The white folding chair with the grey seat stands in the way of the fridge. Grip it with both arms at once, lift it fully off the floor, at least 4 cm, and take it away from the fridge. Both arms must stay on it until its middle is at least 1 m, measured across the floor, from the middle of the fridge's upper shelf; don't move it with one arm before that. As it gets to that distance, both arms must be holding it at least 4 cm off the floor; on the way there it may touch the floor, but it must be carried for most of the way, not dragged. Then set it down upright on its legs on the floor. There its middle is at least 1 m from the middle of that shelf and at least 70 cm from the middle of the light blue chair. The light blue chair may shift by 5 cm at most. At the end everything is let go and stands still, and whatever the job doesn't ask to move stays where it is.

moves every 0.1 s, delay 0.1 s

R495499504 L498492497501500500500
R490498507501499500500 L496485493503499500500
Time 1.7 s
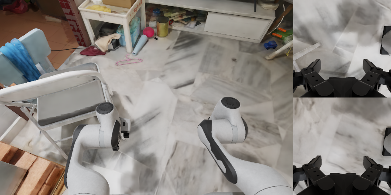C556 R578725336503600498503498400085e578637220 L451725332498600496502496400085e455638216

R481497513502498500500 L492471487505499500500
R472497517502498501500 L489460480506498500500
R459498521503498502500 L483446474509498500500
R450499525503498502500 L479436470511497500500
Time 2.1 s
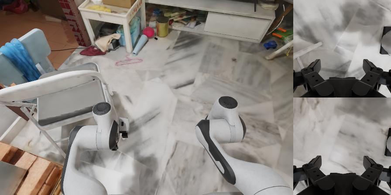C556 R575723339504600501506501400085e578637220 L450718331499600500504501400085e455641211

R441500526503498503500 L474429469513497501500
R436501525502498503500 L471426468513498501500
R431502523502499504500 L469426471513498502500
R428503521503499504500 L468427474513498502500
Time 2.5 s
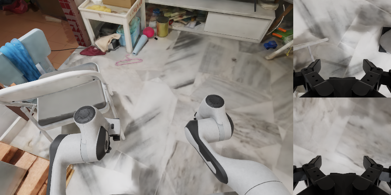C556 R559721345503600508510507401085e578635224 L445696324501599514508514401085e456651197

R423505518504499504500 L467428478513498502500
R420506516504498505500 L467428481512497502500
R416508512504498505500 L466430485511497502500
R414509510503498505500 L466432488510497502500
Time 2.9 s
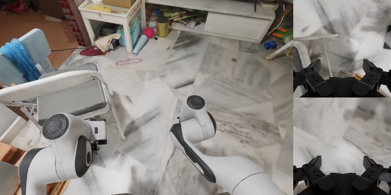C556 R538720350500599515513515402085e577633229 L437674318501595530511530405085e457658191

R413510507503499505500 L467436491509498502500
R412511506503499506500 L468439494508498502500
R411513504503498506500 L468443497507498503500
R412514503503498506500 L468446501506497503500
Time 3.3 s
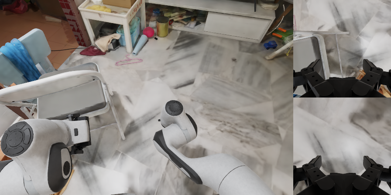C556 R514721351496597523516523404085e574631236 L429653315501590543514543411085e457658190

R412516502503498506500 L468449505505497503500
R414516502504498505500 L468450507505497502500
R415517502504497504500 L468452510505498502500
R415518501504497504500 L469453511505498502500
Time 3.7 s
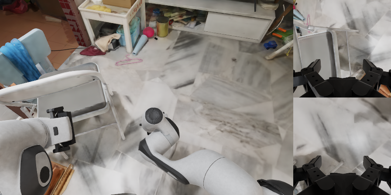C556 R486724349490595529518531407085e568630247 L421635315499584553517553417085e455655193

R414518501504496505500 L470454513505498502500
R414519501504496506500 L472455515505498502500
R414519500503496506500 L473456517506499502500
R414520499503496507500 L475457519506499501500
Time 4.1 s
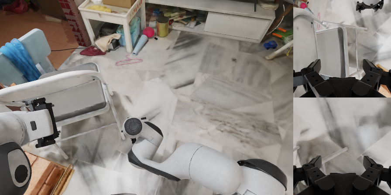C556 R463727347485592537521539410085e563631260 L414622317497580560520559422085e454650198

R412521497502495507500 L475458520506499501500
R411522494502495507500 L476458520506500501500
R410524491502494507500 L477459521506500501500
R410524491502494507500 L477459522506500500500
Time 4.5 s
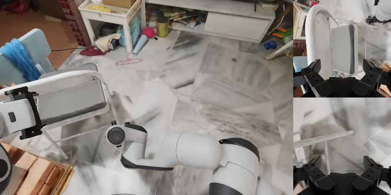C556 R442729344477589540523545414085e557635275 L408612320495576565521565427085e452646202

R416525492502494506500 L479462522505500500500
R420524493503495505500 L480464522505500500500
R431523494503496504500 L484468521505501500500
R440521496503497504500 L486472520504501500500
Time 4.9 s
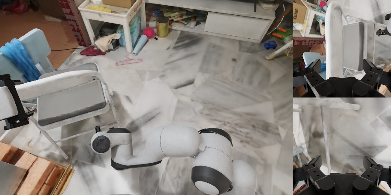C556 R417734339467585541527550418085e545644287 L401600325492571570523570432085e448642209

R454517498502498503500 L490478517503502499500
R464514501502498502500 L492483515
R477510504 L495489512
R485508505 L497493509
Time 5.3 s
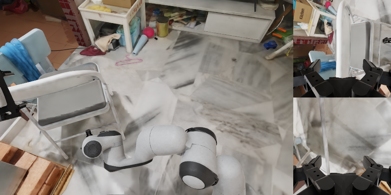C556 R407737337463584541528552419085e539649291 L399596327492569572523572434085e447640212

R491507505 L499496508
R494506504 L500497506
R494506504 L501498506
R495507503 L501498506
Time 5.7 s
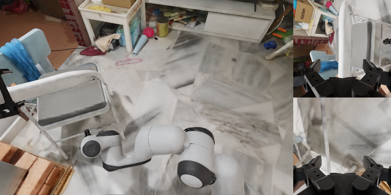C556 R405737337463583541528552420085e537651291 L398595328493568573523572435085e447639214

R495507503 L500499505
R496506502 L500500504
R497503501
hold
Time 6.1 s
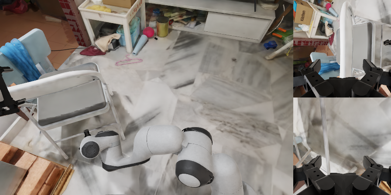C556 R404739338463583542528553420085e536652292 L398594330494569572522572434085e446638215

hold
R501498500 L500500497
R502498499 L500500498
R502499499
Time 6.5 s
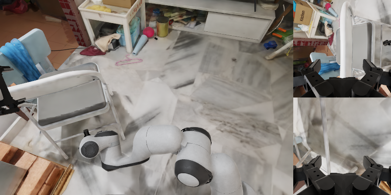C556 R403739338463583542528553420085e535653292 L398594330494569572522571434085e446638216

R502499499
R502499499
R502499499
R502499499
R502499499
R500504507 L500510508
R498510515 L500520516
R494516524 L499530526
R489521531 L499537534
R486519525 L500530527
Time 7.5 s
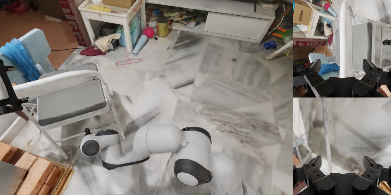C556 R404741343465583543527553420085e535654294 L398599335495570572522571433085e446638216

R480521528 L500531526502499501500
R477521528 L500528524
R477517525500497501500 L500524520
R477516525500497501500 L500524518
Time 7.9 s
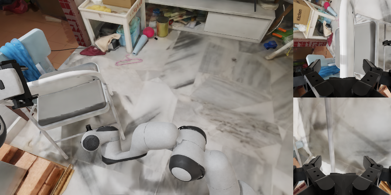C556 R402746350465583543526553419085e532660297 L397607344495569572522571433085e446638216

R479514523500497501500 L500521516
R480512521500497500500 L500518514
R483510518 L500516512
R484509516 L500513510
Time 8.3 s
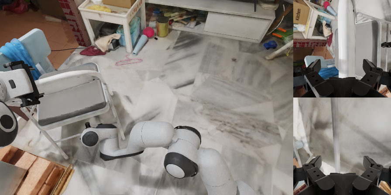C556 R398749356465583543526553419085e528665300 L397613348495569572522571433085e446638216

R487507511 L500510507
R490505508 L500506505
R492504505 L500504503
R494503504500498500460 L500503502501499501460
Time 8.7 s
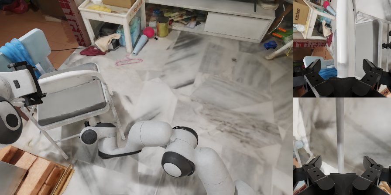C556 R396750358464583543527553420085e527669301 L397614349495569572522571433085e446638216

R495502503499498500460 L500503502501499501460
R497502501499499500460 L500503502501499501460
R498501500499499500460 L500502501501499501460
R499501499499500500460 L500502500501499500460
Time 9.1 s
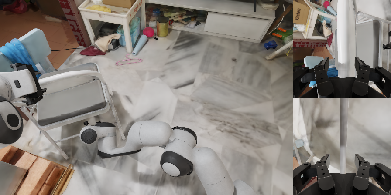C556 R395751359464583543528554421041e526670302 L397615350494569572522572434040e446638216

R500500498499500500460 L501501498501499500460
R501500498499500501474 L500499499501499501474
R501500497499500500487 L500498499501499501478
R501500497499500500487 L500498499501499501478
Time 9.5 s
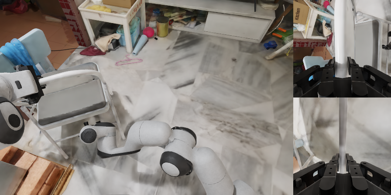C556 R394751359464583543528554420013e526670302 L397615350494569572522571433022e447638216

R501500497499500500487 L500498499501499501478
R501500497 L500498499
R501500497 L500498499
R501500497 L500498499
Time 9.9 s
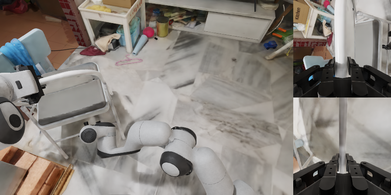C556 R394751359464583543528553420013e526670302 L397615350494569572523571434022e447638215

R501500497 L500498499
R501493497 L500492499
R501485497 L500486499
R501485497 L500486499
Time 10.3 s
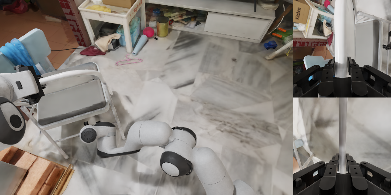C556 R395751359464583542528553420013e526670302 L397615350494569572523572434022e447638215

R501485498 L500486500
R501485498 L500486500
R501485498 L500486500
R501486498 L500486500
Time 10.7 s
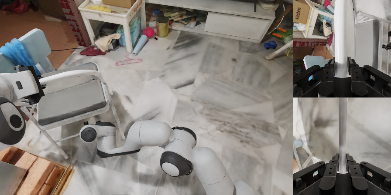C556 R395751359464584541528552419013e526670302 L397615350494569572523572434022e447638215

R501485498 L500486500
R501486498 L500486500
R501486499 L500486501
R500486500 L500486502
R500486503 L500486504
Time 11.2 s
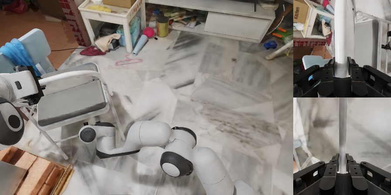C556 R395751357465584541529551419013e526670301 L397615349494570571523571433022e447638216

R500487505 L500488505
R500489507 L500490504
R500491508 L500492503
R499493509 L500494500
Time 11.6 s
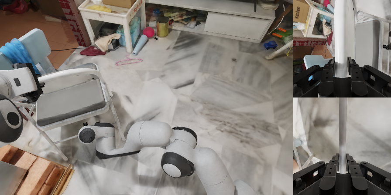C556 R395749356465584541529551419013e526668301 L397613350493570571523571433023e447638217

R499495508 L500496498
R499496508 L500497497
R499496507 L499497496
R499496507 L499497496
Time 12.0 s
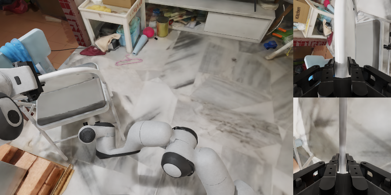C556 R395748357465584541529552419013e527668301 L397613351493569572523571433023e447637218

R498496506 L499497496
R498497505 L499498496
R498498504 L499499496
R498499503 L499500496
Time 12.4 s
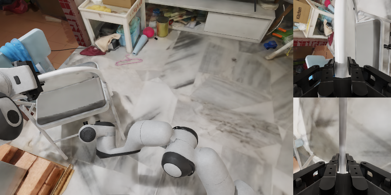C556 R395747358464584541528552419013e527668301 L397612351493569572523572434023e447637218

R498500503 L499501496
R498500503 L499501497
R499501502 L500502497
R499501502 L500502498
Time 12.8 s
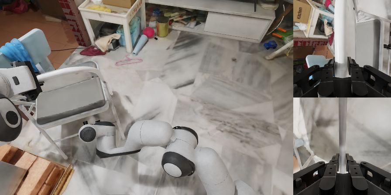C556 R395747358464583542528552420013e527668301 L397611350493568573523572434023e447637217

R499502502 L501503499
R499502501 L501503500
R499502501 L501503500
R499502501 L501503500
R499502501 L501503500
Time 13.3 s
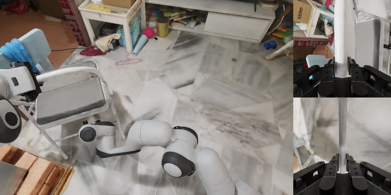C556 R395747358464583542528553420013e527668301 L397611350493568573523572435023e447638217

R499502500 L501503500
R499502500 L501502500
hold
hold
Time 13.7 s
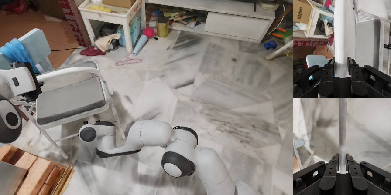C556 R395747358464583542528553420013e527668301 L397612350493568573523572435023e447638216

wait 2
R498495499 L502496496
R499491498501500501490 L503492493501501500490
R501483497502500501490 L507484486
R503475495503500501490 L510477481502501501490
R511468493504500502490 L520471475503501501490
R519463492505500502490 L529466470504500502490
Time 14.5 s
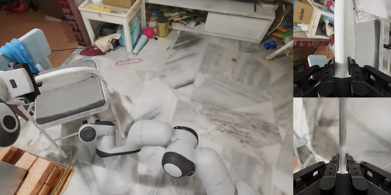C556 R395743359463582544528555421013e528666300 L398608347493566575521574437023e447639214

R533466494504500501490 L540468479
R546471498503500500490 L547473490
R552479500 L547479501
R558487503 L548486511498498497490
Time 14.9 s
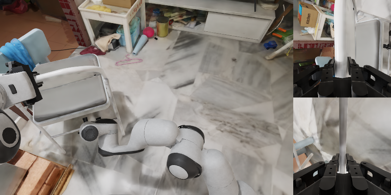C556 R401734360460579547525559423013e533659298 L408599341492562578518578440023e450641210

R560492503500499497490 L549491516497497497490
R561495501499499497490 L549493517497497496490
R548497496499499497490 L535494514497496497490
R547497495498498497490 L534494515497496497490
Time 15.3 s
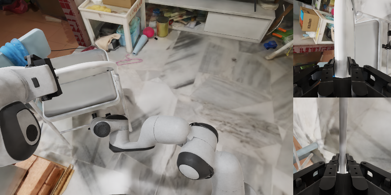C556 R414731365460578549524560424013e542651296 L423597344493562578517578440022e452641211

R548496495498498497490 L535493516498495497490
R552494497498497497490 L540492517498495497490
R542495496498498497490 L531492516498495497490
R545493498498498497490 L533491517498496497490
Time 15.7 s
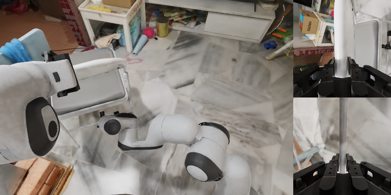C556 R425731367460578548526560424013e549646294 L434597346493563578518577439022e454640212

R547492498498498498490 L535489519498496497490
R551491499498498498490 L539488521498495497490
R542492497 L530489519498495497490
R544493498 L532490520498495498490
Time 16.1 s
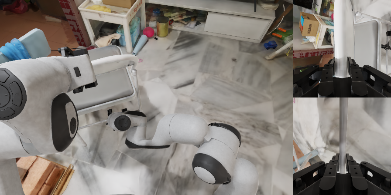C556 R437729370460579547527559424013e554642291 L445596349493563578518577439022e456639213

R545494498 L534491520498495498490
R549494500 L538492522498495498490
R540495498 L529492519498495498490
R543495499 L531493520498496498490
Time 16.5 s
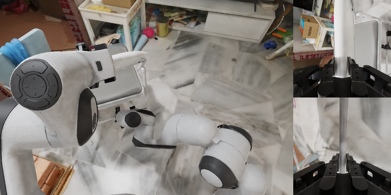C556 R446729373461579547527559424013e559639288 L454595351492563578518577439022e458638215

R544495499 L532493521498496498490
R549495501500498499490 L536493522498495497490
R539495499 L527493520498495498490
R541494500 L529492521498495498490
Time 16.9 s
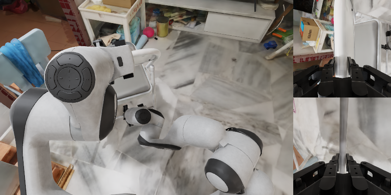C556 R459729376461580546528558423013e563636283 L467595354492563577519577439022e460637218

R543494500 L531492522498495498490
R547494501 L536492524499495498490
R538494500 L526492521499495498490
R540495502 L528493523499495498490
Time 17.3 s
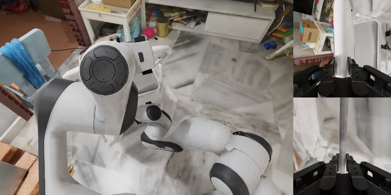C556 R470729379460580544529557423013e565634279 L479595357492563577519577439022e463636221

R542495502 L529493524498495498490
R544495503 L532494525498495498490
R546503504 L533501526498495498490
R547510505 L533509526499495497490
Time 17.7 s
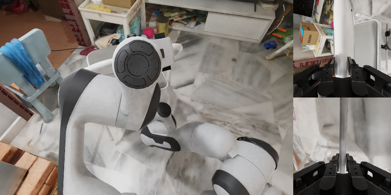C556 R481730381460581543530556423013e566633274 L490596360491563577519577439022e465635225

R535510502 L521508523499496497490
R525517500 L510515521499496497490
R515522498 L501520519500495498490
R507526496 L495524516500495498490
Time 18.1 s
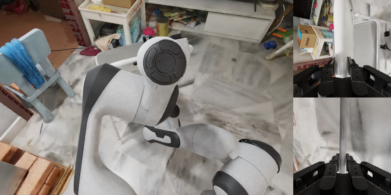C556 R490734383461581545530557423013e566632273 L498600362492564576519576438022e466634227

R502529497 L493528513500495499490
R499528500501499501490 L490528512500495499490
R496526502 L488527510500495499490
R495517503 L488518508500496499490
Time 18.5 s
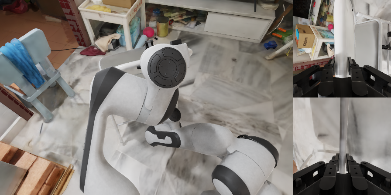C556 R492743382462581544531556423013e567634278 L499608365492565576520576438022e466635226

R494513503 L487514509500496499490
R494509503501501502490 L486510510500497499490
R495507503 L486508511500497499490
R495506504500501501490 L485507512499497498490
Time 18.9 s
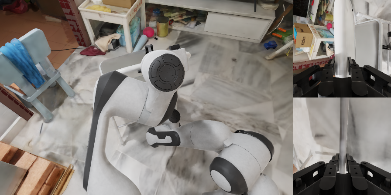C556 R492747382462581543531556423013e567635283 L499612367491565575521575438023e466635225

R494506505 L485506512499497498490
R494506505 L485505513499497498490
R494507505 L486505514499498499490
R494508505500501502490 L486505514498498499490
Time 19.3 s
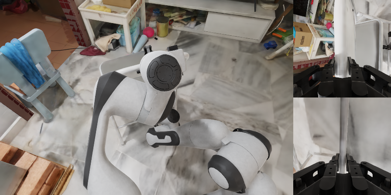C556 R492750382462582543532555423013e566636284 L498615368491565575522575437023e466635225

R495506504 L488503513
R495505503 L489502512
R496505502 L490502511
R496505502 L491502511
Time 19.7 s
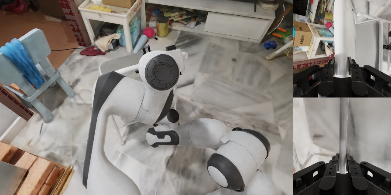C556 R491750383462582543532555423013e566636285 L497615369491566575522575437023e466635225

R496505502 L491502511
R496505502 L491502511
R496505502 L491502511
R496505502 L491502511
R496505502 L491502511
R496505502 L491502511
R496505502 L491502511
R496505502 L491502511
R496505502 L491502511
R496509501499501501490 L489505515
R497513501498501501490 L487508520497498498490
R497517500497501501490 L486511525496498498490
R497520499497501501490 L485513528496499498490
R498522497497501500540 L487515524495499498540
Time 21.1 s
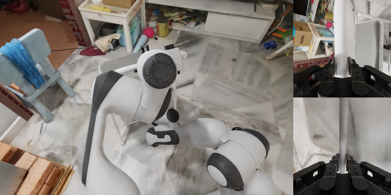C556 R491750384462582543532555423013e566637286 L495615371491565575523575438023e466635226

R499524494497501500540 L489517519495498499540
R501523491497501500540 L491516513495498499540
R504526485495502500540 L489521508492496499540
R514527469493502499540 L487521498490495499540
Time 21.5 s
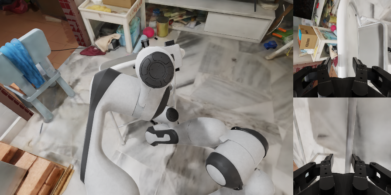C556 R490747387461579547531559426051e566637286 L497609372494561579521579442057e466634227

R521527456491501499534 L486520492488494499528
R526527448490501498522 L485519489487494499517
R533527445490502497509 L484520489487494498505
R537528446491502495500 L484523493487494498500
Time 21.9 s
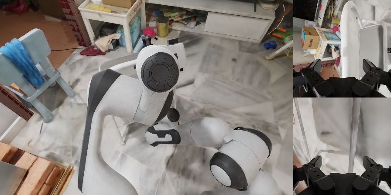C556 R489743384457578546529560426085e569636284 L498603366494559580520580443085e466635225

R536531448491502494500 L484527497486494498500
R533533450491502494500 L484531501486495498500
R531535454491503494500 L484533504486495498500
R529536457490503494500 L484534506486495498500
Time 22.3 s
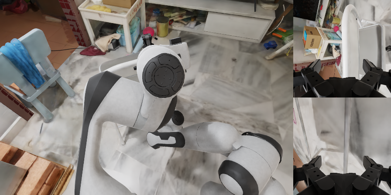C556 R493740379457577547529561426085e572633279 L498599361493559581520580443085e466635224

R528537459490503494500 L483535506486495497500
R528538460490502494500 L483534506486494497500
R527539461490502494500 L483534506486494497500
R526540463490502494500 L483535508486495497500
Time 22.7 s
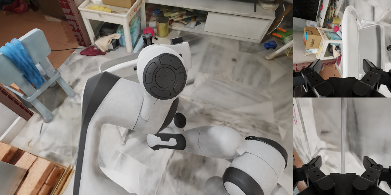C556 R495738376457577547529561427085e574632275 L499597359493559580520580443085e466636223

R524541466490503494500 L484537510486495497500
R521542468490503495500 L484539512486495497500
R520542470490503495500 L483541513486495497500
R518541470490502495500 L483541513486495497500
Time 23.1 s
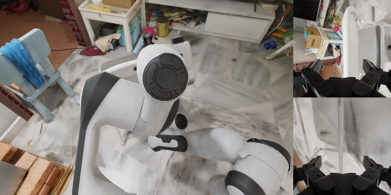C556 R496738375458577547530561427085e574632273 L499596359493559581520580443085e466635223

R518540470490502495500 L483541513486495497500
R515535474491502496500 L486536514488495497500
R512524482494503497500 L491527513491497497500
R508513492496503499500 L496516509495498498500
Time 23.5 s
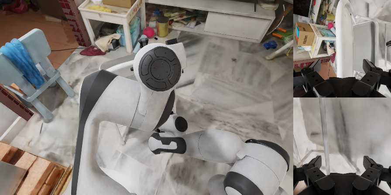C556 R499747369461582542532555423085e573631273 L495604360492566574522574437085e465635225

R503503498 L499505503
R500498502 L500499498
R499496503 L501496495
R498496503 L501496495
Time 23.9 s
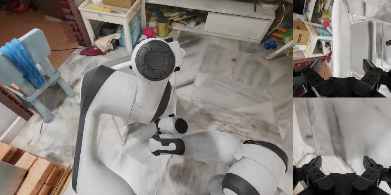C556 R501749367463583541531553421085e571631272 L494607363492569572524571434085e465634227

R497496502 L501496495
R497496501 L500497496
R497497501 L500498497
R498498501
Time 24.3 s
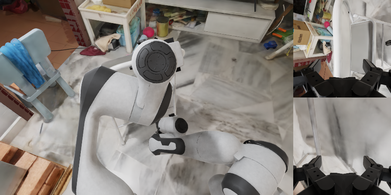C556 R501749367463583541531553421085e572631272 L495606362492569572524572435085e465634226

hold
L499501502
hold
R498500498
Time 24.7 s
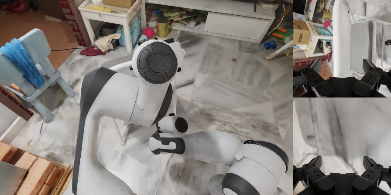C556 R501749368463583541530553421085e572631272 L494606362491568572524572435085e465635226

R498500498
R499500498
hold
hold
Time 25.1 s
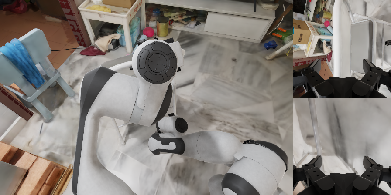C556 R500749368463583541531553421085e572631272 L494606362491568572524572435085e465635226

hold
hold
hold
hold
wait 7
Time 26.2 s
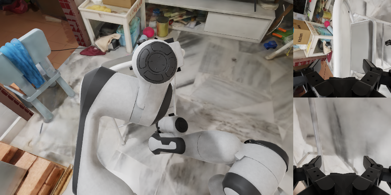C556 R500748368462583541530553421085e572631272 L494606362491569572524572435085e465634226

done
